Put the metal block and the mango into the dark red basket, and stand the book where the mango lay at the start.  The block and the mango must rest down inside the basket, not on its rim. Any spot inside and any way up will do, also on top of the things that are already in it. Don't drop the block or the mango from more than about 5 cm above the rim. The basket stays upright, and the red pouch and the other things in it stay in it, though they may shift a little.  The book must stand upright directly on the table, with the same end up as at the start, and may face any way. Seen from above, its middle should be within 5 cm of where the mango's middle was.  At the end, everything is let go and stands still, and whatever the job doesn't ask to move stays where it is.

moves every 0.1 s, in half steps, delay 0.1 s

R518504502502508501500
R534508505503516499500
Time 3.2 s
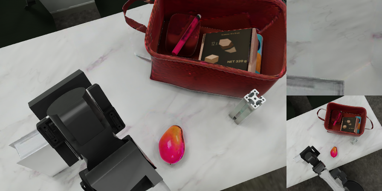C567 R471631286455569557578500562074

R561518507505528497500
R587534512504542495500
R577544510500538494500
R578546513500540494500
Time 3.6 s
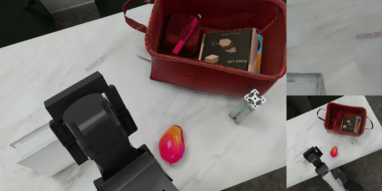C567 R479630287461566564585499553074

R580544518504544495500
R569540514502538494500
R575540516504542495500
R580540520506544496500
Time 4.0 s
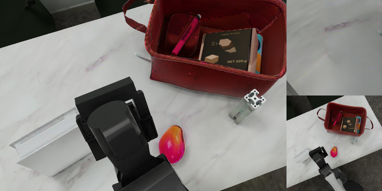C567 R489634289474564572593497537074

R567540514501536496500
R573540515502540494500
R576540519506544496500
R592548520506552496500
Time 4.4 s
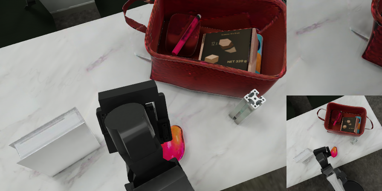C567 R498636292487561578598495520074

R601550518506556496500
R599544520508556496500
R599542520509556497500
R597542517511556497500
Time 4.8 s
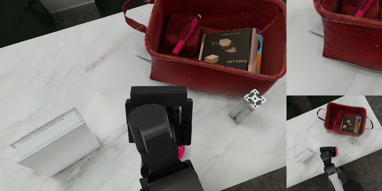C567 R512641295509558581600494494074

R598542515511556497500
R598542515509556497500
R598542515509556497500
R598548515509556497500
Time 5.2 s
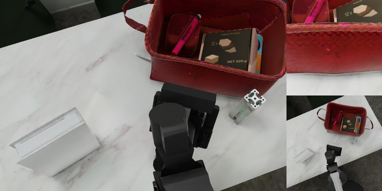C567 R527644298530552580594495467074

R597556511508556496500
R597556506508556496500
R591550505508552496500
R569542502505540497500
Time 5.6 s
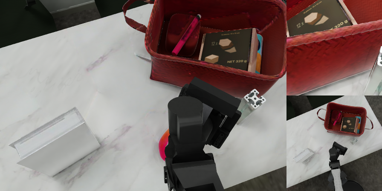C567 R541648301551548572582497443074

R559540498505534497500
R552540496503530499500
R551544493501530498500
R545546490496526499500
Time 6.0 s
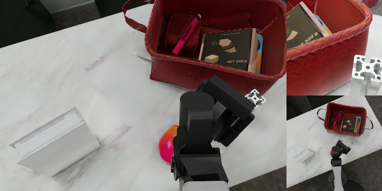C567 R549649303562543565572500431074

R535542488496522499500
R530540487496518499500
R527540488496518499500
R528542486494516498500
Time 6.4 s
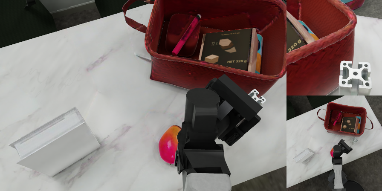C567 R554650304568541561566502425074

R528544484492516499500
R526544483492516499500
R520542483492514499500
R514538483492512499500
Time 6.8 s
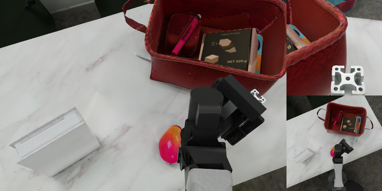C567 R557652304571541558562503422074

R511536485492508499500
R511534485492508499500
R509536484492506499500
R509536484490506499500
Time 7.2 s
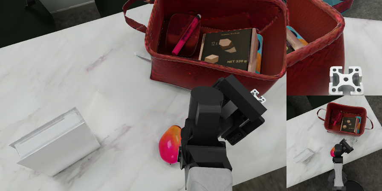C567 R557652304572540557561503421074

R508534484492506499500
R504524487494504500500
R502510492
hold
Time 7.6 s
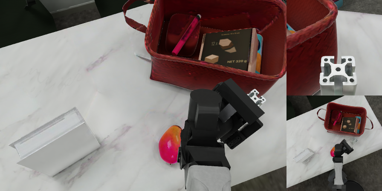C567 R558656302573542553559500419074

hold
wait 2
R519500513
R536502524
R549502537
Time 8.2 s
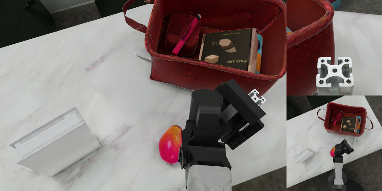C567 R560657302575542552557500418074

R541496547500492500500
R532480557504488499500
R524468561509486499500
R517470556509486499500
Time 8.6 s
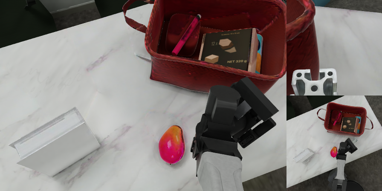C567 R569661304576544547554497416074

R514474549509486499500
R509480543506488500500
R507478538506488500500
R507478538504488499500
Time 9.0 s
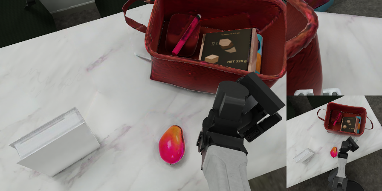C567 R572661307576544549555498416074

R508478539505490497500
R510480539505490497500
R507480536504490499500
R502478532506490500500
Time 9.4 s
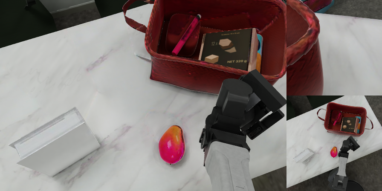C567 R574661308576544549555498417074

R498474531506490500500
R496476530506490500500
R497476528504490499500
R497476528504490499490
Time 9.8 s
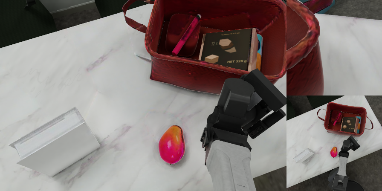C567 R574661309575543550556499417074

R497480522504492499490
R498492512
hold
hold
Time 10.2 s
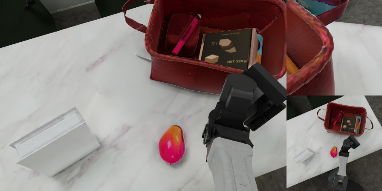C567 R574658313573542553559501419064

hold
hold
hold
R501500498500502500460
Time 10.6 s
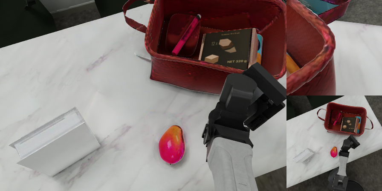C567 R574658313573542554559500419063

R501500498500502500460
R501500498500502500460
R501500498498502499464
R501500498500502500464
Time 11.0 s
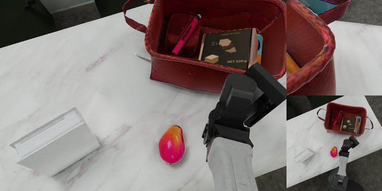C567 R574658313573542554559500419038

R501500498500502500464
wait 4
R501484498
R501466498
R496432492498500499490
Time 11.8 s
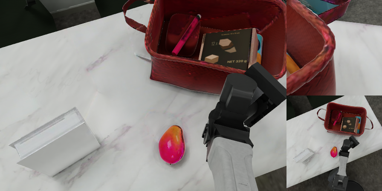C567 R574658313573542554559500419038

R493400489501498498490
R482362479503490497490
R472334470504484495490
R461326470501476496490
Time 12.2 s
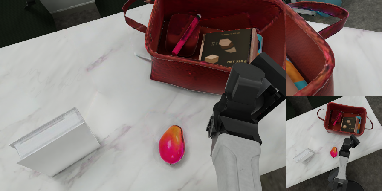C567 R573647312573544553560498420038

R451334476497470497490
R444354492492464499490
R442370504487460500490
R446398537489458501490
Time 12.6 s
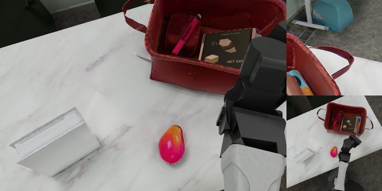C567 R570621311569540560566500425038

R452424569490456499490
R459476587490460499490
R462508591489462501490
R466512586492466499490
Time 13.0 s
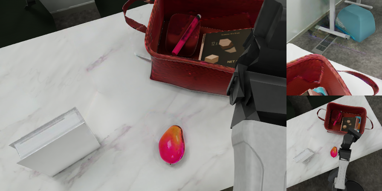C567 R565604323558539572578499438038

R472496565498472499490
R474482567507474498490
R474478573511474497490
R475480591514474496490
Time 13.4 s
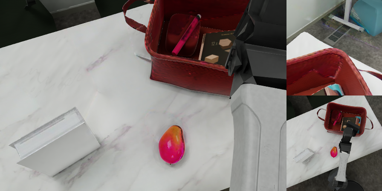C567 R563609334550544575584496446038

R478482581514476496490
R476484585516476497490
R477478589520476496490
R479472603525474495490
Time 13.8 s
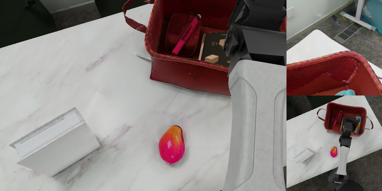C567 R562614343544546577588496452038

R480466586525478495490
R478472585522476497490
R477472589523476495490
R476470591525476495490
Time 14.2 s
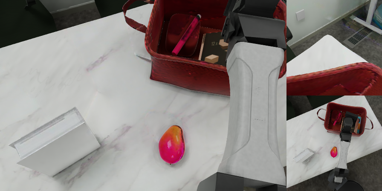C567 R562618356538544581591498458038

R475478595525476495490
R475484595525474495490
R476484593525474495490
R475482589523476495490
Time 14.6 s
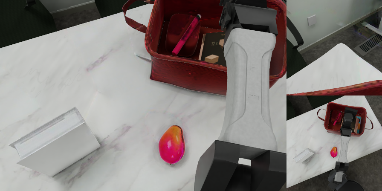C567 R561623368532542585594499465038

R477488577520478496490
R478490568518480495490
R479504552513484498490
R480512542509486499490
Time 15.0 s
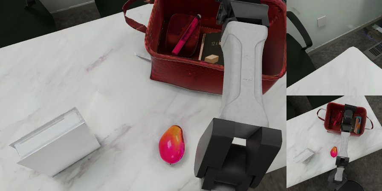C567 R561630377527541587595500470038

R482520534507488498490
R483524532505488497490
R484528529505490497490
R487540527504490499490
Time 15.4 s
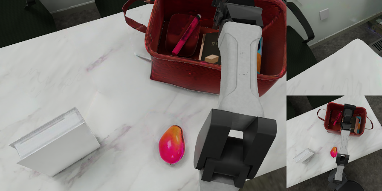C567 R560638380525545586596500472038

R485540527507490498490
R486538523509490499490
R485534520509490499490
R486530518509492499490
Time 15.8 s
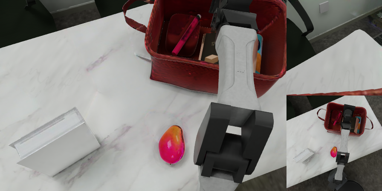C567 R560646381525547585596500472038

R486524518511492497490
R486518518511492497490
R486514518511492497490
R486506518511492497490
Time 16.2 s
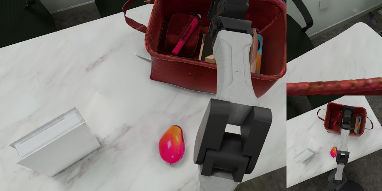C567 R560652381525547585596499472038

R484504516511492497490
R484508516509492499490
R485514514509492499490
R485512514509492499490
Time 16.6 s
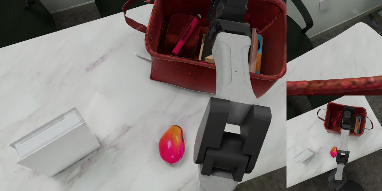C567 R561654382525546585596500472038

R484508511509492499538
R484502511509492499538
R485498514509492499536
R483504507504492499515
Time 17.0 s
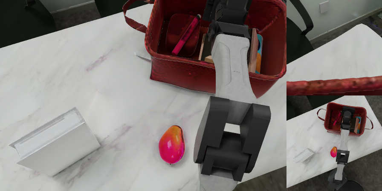C567 R561654383525544586596500472068

R482510503500492500500
R483516501498492499500
R486514498498494499500
R492510498
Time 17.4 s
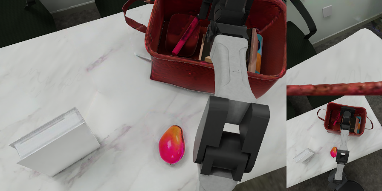C567 R559654384523542588597500474075

hold
R502494501
R502490501
R502492501
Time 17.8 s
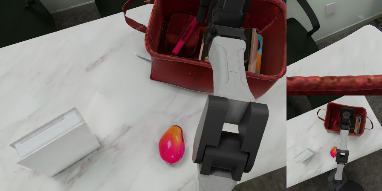C567 R558656383522543588597500476075

R502492501
R502492501
R502492501
R502492501
R502492501
R502492501
R502494501
R502494501
R502494501
R502494501
R502494501
R502494501
R502494501
R502494501
R502494501
R502494501
R502494501
R500494500
R500494500
R500494500
R500494500
R497482491
R494472479
R491454457499500502500
R486440434
R478434407492500504500
R472438388486500504500
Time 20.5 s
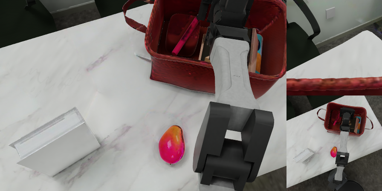C567 R557648378522541589597500476075

R468464384481500506500
R467490388476500509500
R465516394472500510500
R469544420470500509500
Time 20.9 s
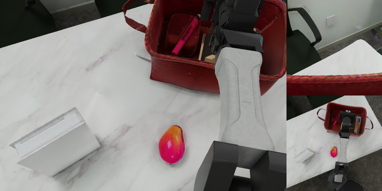C567 R555631364522539589597500476075

R464550419469500511500
R460546411469500511500
R455538395467500512500
R465528415473500510500
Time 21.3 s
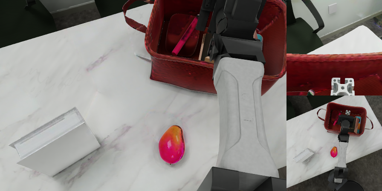C567 R550631355520546586597501477075

R467526415476500509500
R463536408474500508500
R455550393467500510500
R463550414470500509500
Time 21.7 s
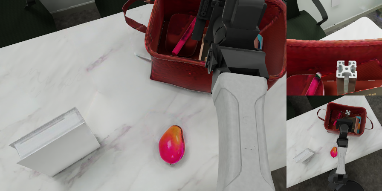C567 R546627344518550585597502478075

R467548415470502509500
R469556408468502508500
R462564391463502509500
R469560408468502508500
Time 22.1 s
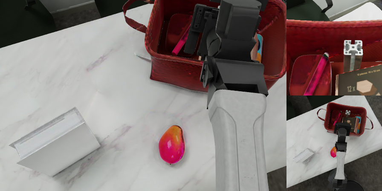C567 R540627335515555582598504479075

R470560410468504508500
R472568407466504508500
R466578392460502508500
R475570410464504507500
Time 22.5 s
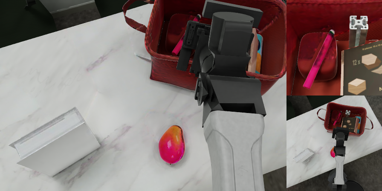C567 R536629324512562578598505480075

R477568410462504507500
R476574406460504506500
R470584391454502506500
R478574407461502504500
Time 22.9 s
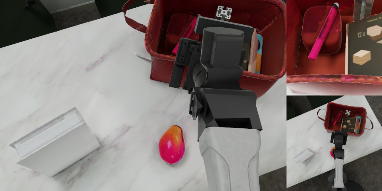C567 R531633315510570571598506481075

R480572407459504503500
R479574403456504505500
R473580390450502505500
R472584381444502503500
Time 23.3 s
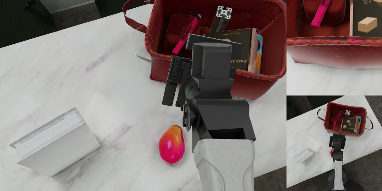C567 R527638305507578562598506481075

R474582382444502503500
R477574389447504502500
R483566398449504500500
R488558408454504500500
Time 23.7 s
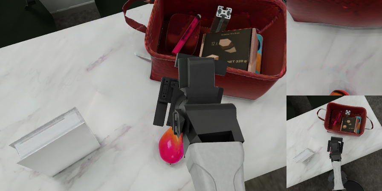C567 R522645294504588547598505482075

R491554417456504498500
R493552424458504499500
R493550430463502498500
R496546442467502498500
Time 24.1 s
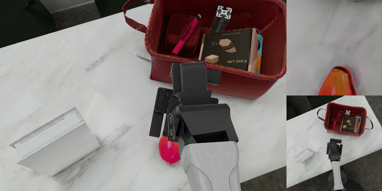C567 R521648287503593537598504481075

R497546446467502498500
R496544448467502498500
R497544446465502499500
R495546446465502499500
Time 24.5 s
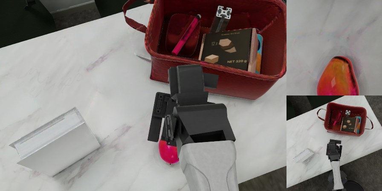C567 R520649284503594533598503481075

R495544446466502500500
R495540452471502499500
R497538457473502499500
R499536460473502498500
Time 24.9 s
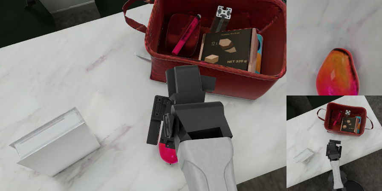C567 R519650283503596529598502481075

R499536460475502498500
R498534461475502498500
R500534462475502498500
R500530468479502499500
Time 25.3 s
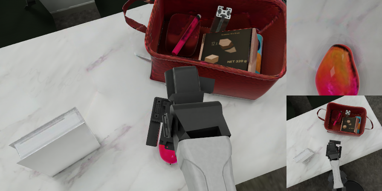C567 R519651281503596526598502481075

R501518479487502500500
R499506489
hold
hold
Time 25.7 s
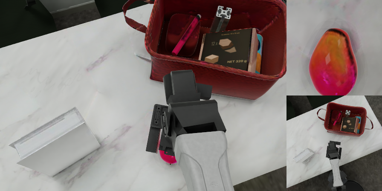C567 R519655277504598517598499480075

hold
R504518520
R507536538
R513556557
R515566576506500500500
R518554580513500500500
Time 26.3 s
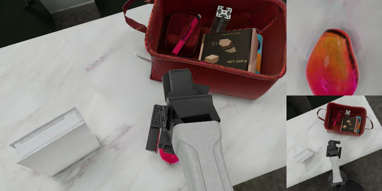C567 R520661279505599511598498479075

R514550580516498501500
R510546573518498502500
R506546565516498501500
R507542557515498501500
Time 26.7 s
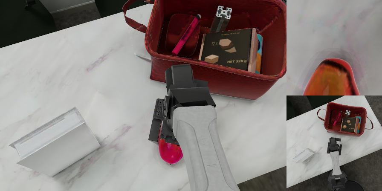C567 R521669286505599511598497478075

R507534551515498501500
R507528549515496501500
R507524544515496501500
R508520540513498500500
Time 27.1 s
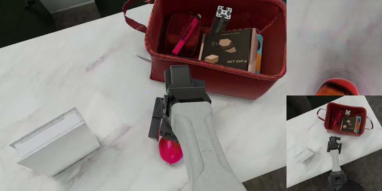C567 R521675289505599512598498478075

R507518536510498501500
R508518534510498501500
R510520535510498501500
R508518534512498502500
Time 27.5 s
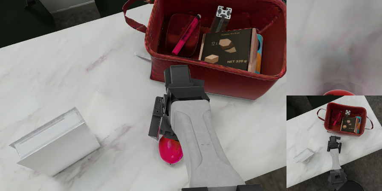C567 R521677290505599512598498478075

R506512532510498501500
R505508529510498501500
R506504527510496501500
R506504527510496501500
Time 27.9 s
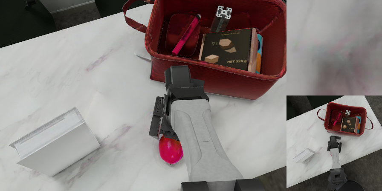C567 R521679291505599512597498478075

R506504527510498501500
R506504527510498501500
R505502523508498501460
R501500517506498500460
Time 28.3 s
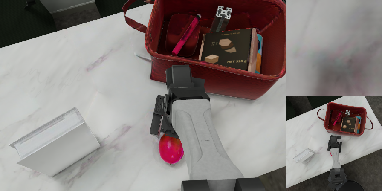C567 R522679293505599515598498478069

R501500511504498501460
R501500509504500499460
R501498509504500499460
R501500509504500499460
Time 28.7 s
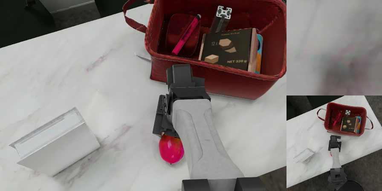C567 R522679293504599515598499479061

R501500509
R501500509
R501500509
R500500506
R500500506
R500500506
R500500506
R500500506
R500484506
R500466506
R502436513504500499490
R504406520509498499490
R510376533511492497490
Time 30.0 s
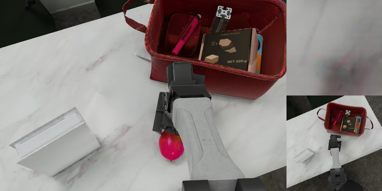C567 R522676297504598519598500480061

R515362532511488497490
R519352533514484496490
R521356532514482496490
R519368532512478496490
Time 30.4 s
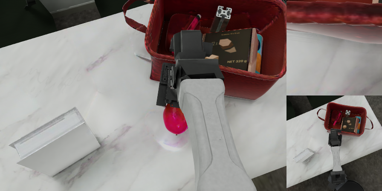C567 R524657311504594535599501485061

R517380531510476495490
R518398542508476494490
R519414546506476496490
R519428557508474496490
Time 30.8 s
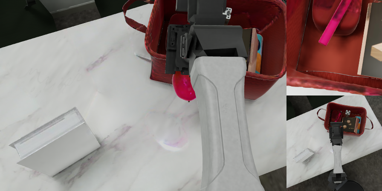C567 R528635326503585552600499495061

R520434561509474497490
R515454556509474497490
R512470548507476498490
R508484540504476499490
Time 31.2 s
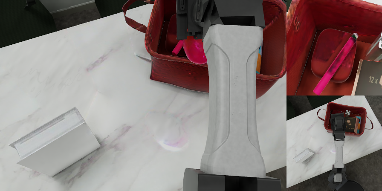C567 R533624341500577564600497504061

R502494520498482499490
R501510521497482501490
R501522528497480501490
R503528537499480502490
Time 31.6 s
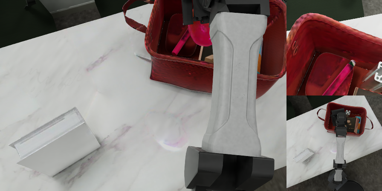C567 R536622353495571571599494513061

R503550537495480503490
R498564531492480504490
R496560526492480504490
R491564516491480503490
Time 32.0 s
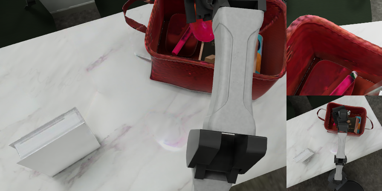C567 R538632361489572569598495521061

R491562510491482503490
R489550501491484503490
R489556496490488505490
R490562492488490504490
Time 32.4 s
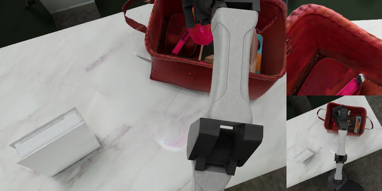C567 R537640364484573566596496529061

R489562488485492506490
R491534489491494503490
R492520493497496503490
R494526492495498503490
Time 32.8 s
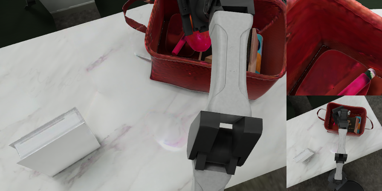C567 R537648364481576562595498532061

R492528485492498504490
R494508487
R495496490
R494494487
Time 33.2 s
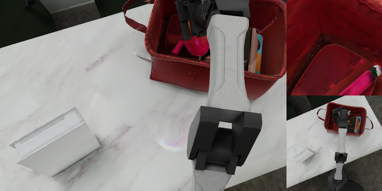C567 R537655364480577561595499532061

R494494485
R494492485
R494482485499498502514
R494468487502498501514
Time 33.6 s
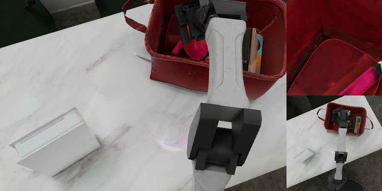C567 R537659364480578559595500532061

R494464487504500501514
R494466485
R493468483
R494462481
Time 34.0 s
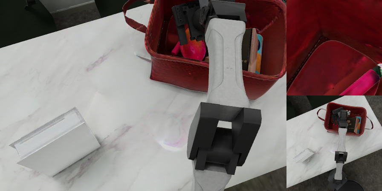C567 R537660365480577560595499533075

R493460483
R494468485
R494486485
R496510486491500501500
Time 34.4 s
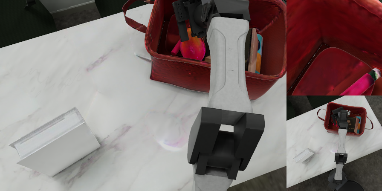C567 R537653365480574564594497533075

R496524486489500503500
R497524489489500503500
R497520495493500502500
R499516502
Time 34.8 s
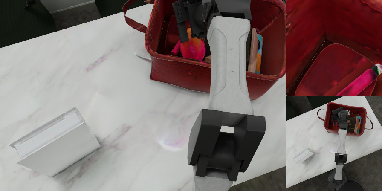C567 R536653362479576561594499533075

R500514506
R500512506
R500512506
R500510506
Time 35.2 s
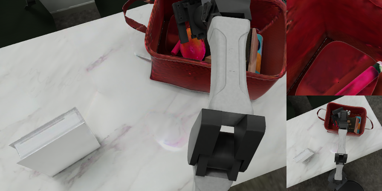C567 R536654362479577561594500533075

R501506504
R501502504
hold
R501496503
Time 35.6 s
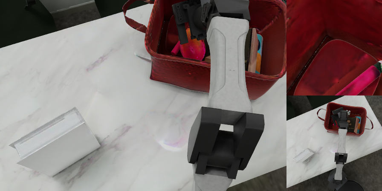C567 R536655362479577560594500533075

R501496503
R501496503
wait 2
R504484495
R506470487
R499442472503494499500
R493418458503488499500
R471392440507474498500
R452364429516460497500
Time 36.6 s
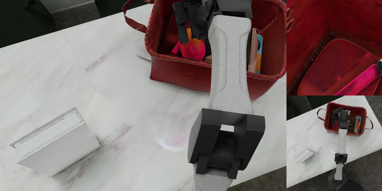C567 R535653361477578558594502535075

R458376442516466497500
R453390438516462495500
R444420433512458496500
R443444435506460496500
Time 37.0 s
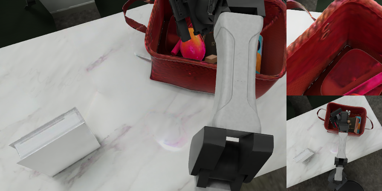C567 R531637355468573560588498548075

R434454424504456495500
R430454418506454494500
R440460421506460494500
R438458421508458494500
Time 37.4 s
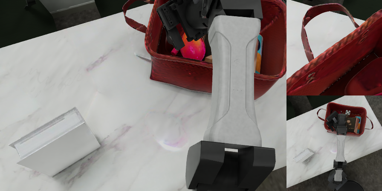C567 R523633347458573554577497564075

R436458420510454495500
R447466426508460494500
R440470419508458494500
R438472414508456494500
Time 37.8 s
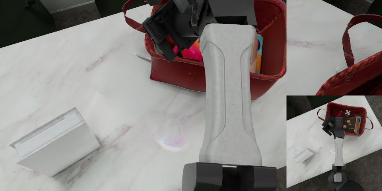C567 R514629339449572548564493577075

R444474421508460494500
R443472418510458495500
R441474416510456495500
R448478420508460494500
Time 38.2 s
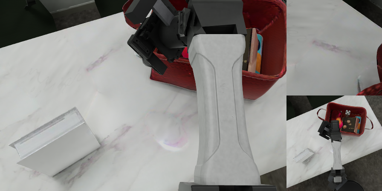C567 R506627330442571540548490587075

R445478417510458495500
R443480412510456495500
R450484414508460496500
R448482414509458497500
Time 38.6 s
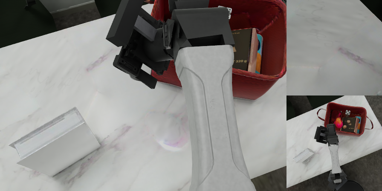C567 R497625321436571531530486594075

R448484409509458497500
R454486415509462497500
R449486412509460497500
R447486411511458497500
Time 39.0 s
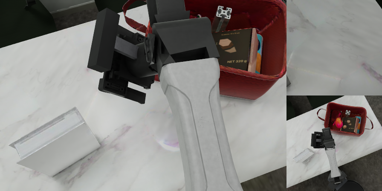C567 R489624312432570521512483598075

R455490420509462497500
R453492417509460497500
R452494417509458497500
R460496422509462497500
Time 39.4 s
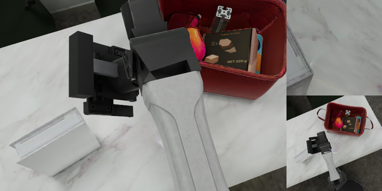C567 R480622303430570511493478597075

R462496424509464499500
R469498433509468499500
R471498440509472499500
R474498443507474498500
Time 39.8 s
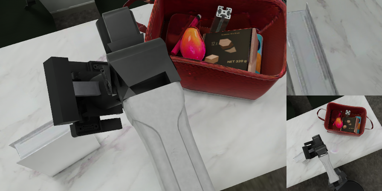C567 R474623296429571502479476595075

R484498453506480500500
R489498456506482500500
R492498460504484499500
R492496461504484499500
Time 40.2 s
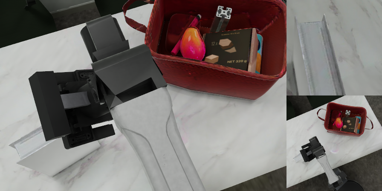C567 R469623291430571496469474591075

R492498461504486499500
R493498462504486499500
R493500462504486499500
R498498468504488499500
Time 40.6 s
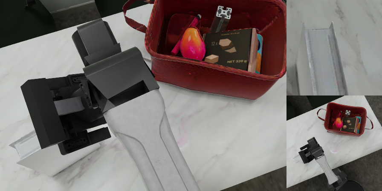C567 R466624289430571493464473589075

R501496471504492499500
R504496474504494501500
R506496475502494501500
R506494475504494501500
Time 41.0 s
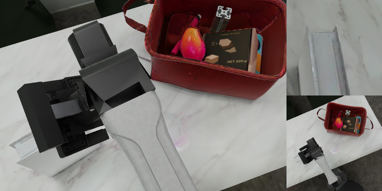C567 R465624288430571492462473589075

R506494477504496501500
R505494478
R502494488
R501500496
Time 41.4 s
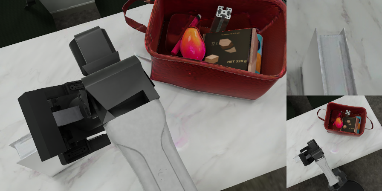C567 R466623286430571492461472588075

R500504500
R500506500
hold
hold
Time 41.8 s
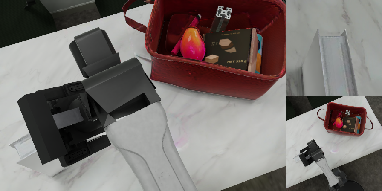C567 R466623285430571492461471587075

hold
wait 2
R484512505494498492500
R465522510488498486500
R448542512480498477500
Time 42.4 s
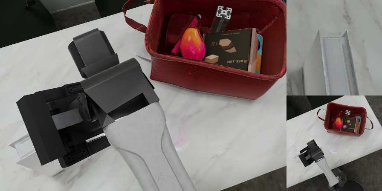C567 R465623284430571490459472587075

R448554517478502472500
R470546513483506474500
R485540506483508474500
R491532501487508475500
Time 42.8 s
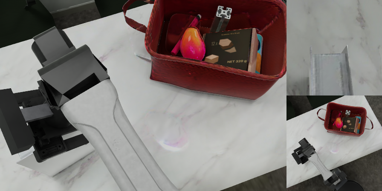C567 R455631285438576479453485587075

R493526502489506477500
R494532500490506478500
R498530499492506480500
R499528502493506483500
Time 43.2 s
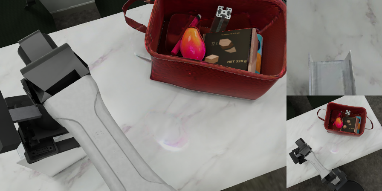C567 R453634283444579475452494588075

R499524504494506485500
R500522506496506486500
R499522508497506489500
R497522510499506489500
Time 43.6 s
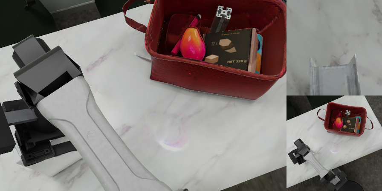C567 R452636282446580473452498588075

R495526509499506491500
R494526511501504492500
R496526513501504492500
R496522518502504492500
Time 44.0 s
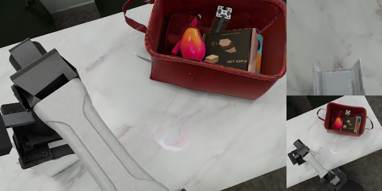C567 R451637280447580472452500588075

R498522520502506492500
R498522520502506494500
R498522520502504494489
R496520518504504495489
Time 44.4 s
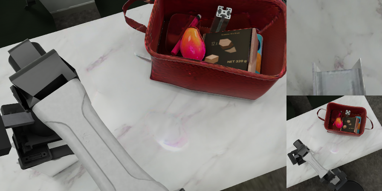C567 R451637280448580472453500588075

R498514514
R498504508
R499500504
hold
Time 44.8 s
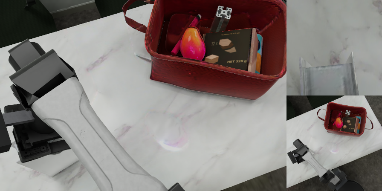C567 R451640282449582474455500589063

hold
hold
R499498497500498500460
R501498498500498500460
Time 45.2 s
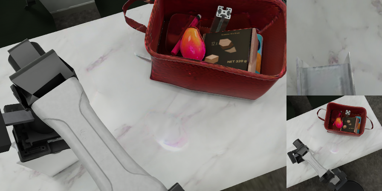C567 R451640283449582475455500589056

R501498498500500500460
R500498500500500500464
R500500500500498500465
R499498502500498500466
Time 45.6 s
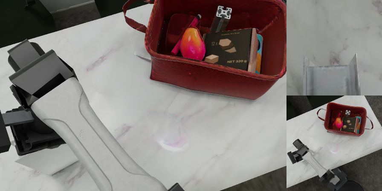C567 R451640282449582474455500589036

R500498500500500500466
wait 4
R504486501
R510474503500502500490
R538466506499512502490
R567458507499520502490
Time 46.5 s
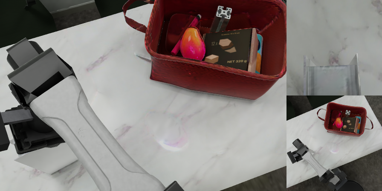C567 R451639283449582474455500589035

R563460500497518501490
R578454494499522502490
R585448486499524502490
R594446484499528504490
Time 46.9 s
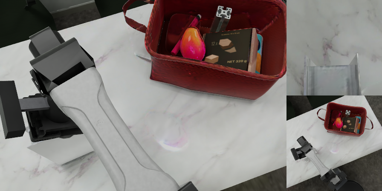C567 R459638287448583479464501593035

R601448487499532504490
R603456487499534502490
R600464484497532501490
R570472479496522501490
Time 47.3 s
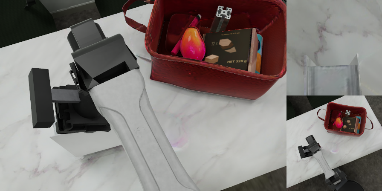C567 R473633290445583488478500598035

R570476479497524503490
R576478479497526503490
R590478477499530504490
R598474484503534505490
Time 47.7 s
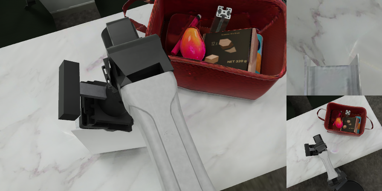C567 R485633291445583494492502600035

R595478479503532503490
R579482477503526503490
R575488476503524503490
R576492474503524503490
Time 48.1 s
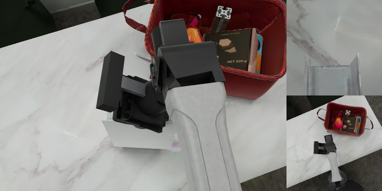C567 R500632292444583504510501599035

R559490475503520503490
R550490476505518504490
R541490478505514504490
R538492479505512504490
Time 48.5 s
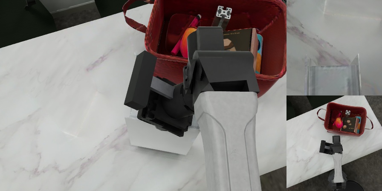C567 R511634291446583510522503597035

R535492484507512504490
R526494483507510504490
R518494483510508503490
R514490488510506503490
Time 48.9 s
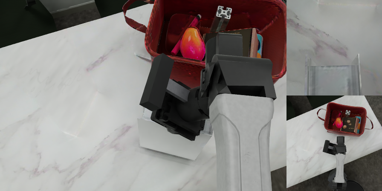C567 R517636290446584512529504596035

R509486492511504504490
R506490496514502502490
R501494496511502504490
R499498496511502504490
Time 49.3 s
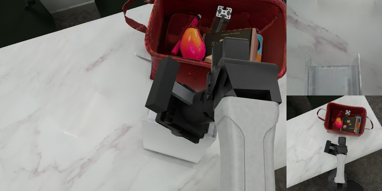C567 R519637289447584513530505595035

R499492497514502502490
R498488499514502502490
R498482499514502502490
R498482499514502502490
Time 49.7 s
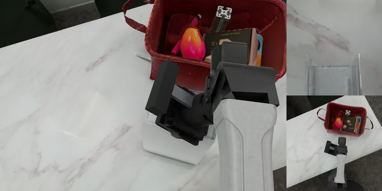C567 R519639288447584513530505595035

R499484497511502504490
R499484497511502504490
R497484497510502503490
R496488501507500504490
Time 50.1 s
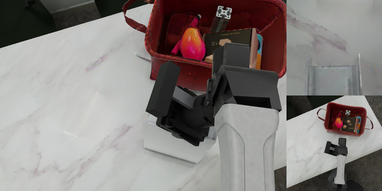C567 R519638288447583515531503595035

R494494500
R495500503
hold
hold
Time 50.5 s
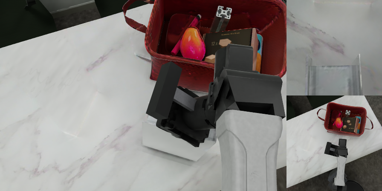C567 R519637288446582518531500595034

hold
hold
hold
R502512501
R502520501
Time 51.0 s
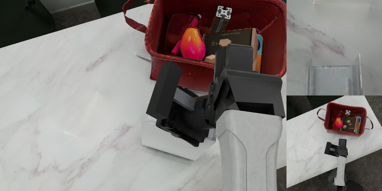C567 R519637288445582518531500595034

R502522501
R501516503
R501508504
R501506504
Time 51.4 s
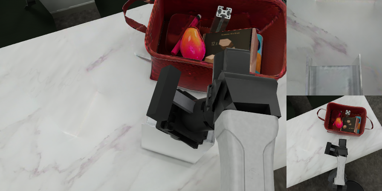C567 R519640288445582517531501595034

R501506504503500499540
R503506505503500499540
R503506505503500499539
R502504501501502498517
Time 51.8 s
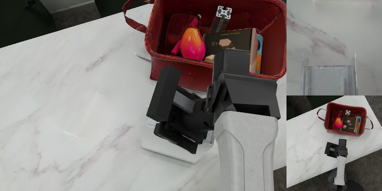C567 R518640288445581518531500595057

R503502499
hold
R503500497
R501500496
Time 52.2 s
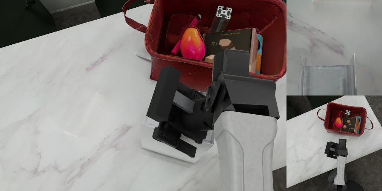C567 R518640289445581518531499595074

R506484496
R510470495501500498500
R503442497513500500500
R492418498522500503500
R488394492532498504500
R488376486539498504500
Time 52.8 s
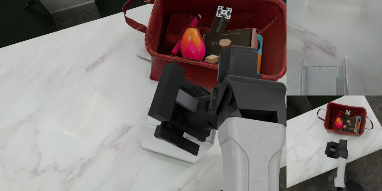C567 R519634290446580526532491594074

R494388487536498506500
R497408489528498505500
R496450488513496504500
R493478489
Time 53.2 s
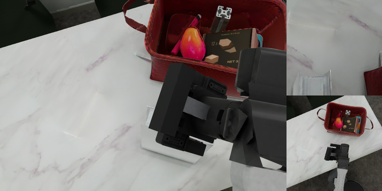C567 R520617290446572544533470590074

R492494487495496503500
R494494487495496503500
R494494487495496503500
R494494487495496503500
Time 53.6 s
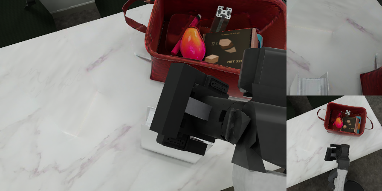C567 R519616290445571544532469590074

R494496492
R496498494
hold
R499504502
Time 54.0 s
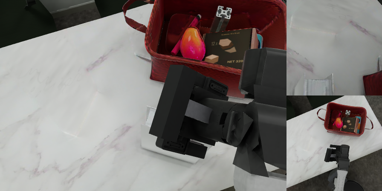C567 R519615288444571543531470590074

R501504504
R501504504
hold
hold
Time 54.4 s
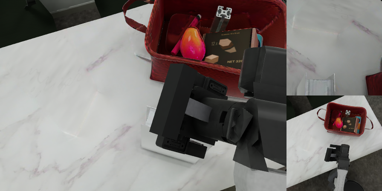C567 R519615288444572541531472591074

hold
hold
hold
hold
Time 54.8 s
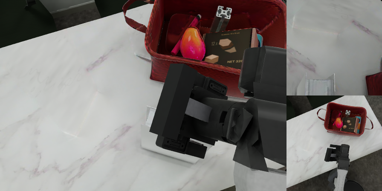C567 R519615288444572541531472591074

hold
hold
hold
hold
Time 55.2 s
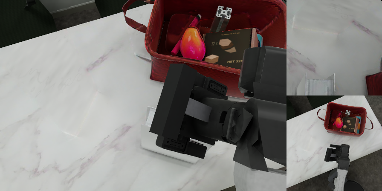C567 R519615288444572541531472591074

hold
hold
hold
hold
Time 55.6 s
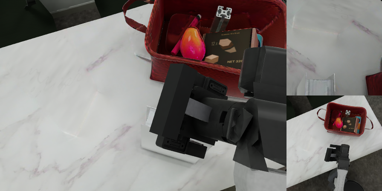C567 R519615288444572541531472591074

done
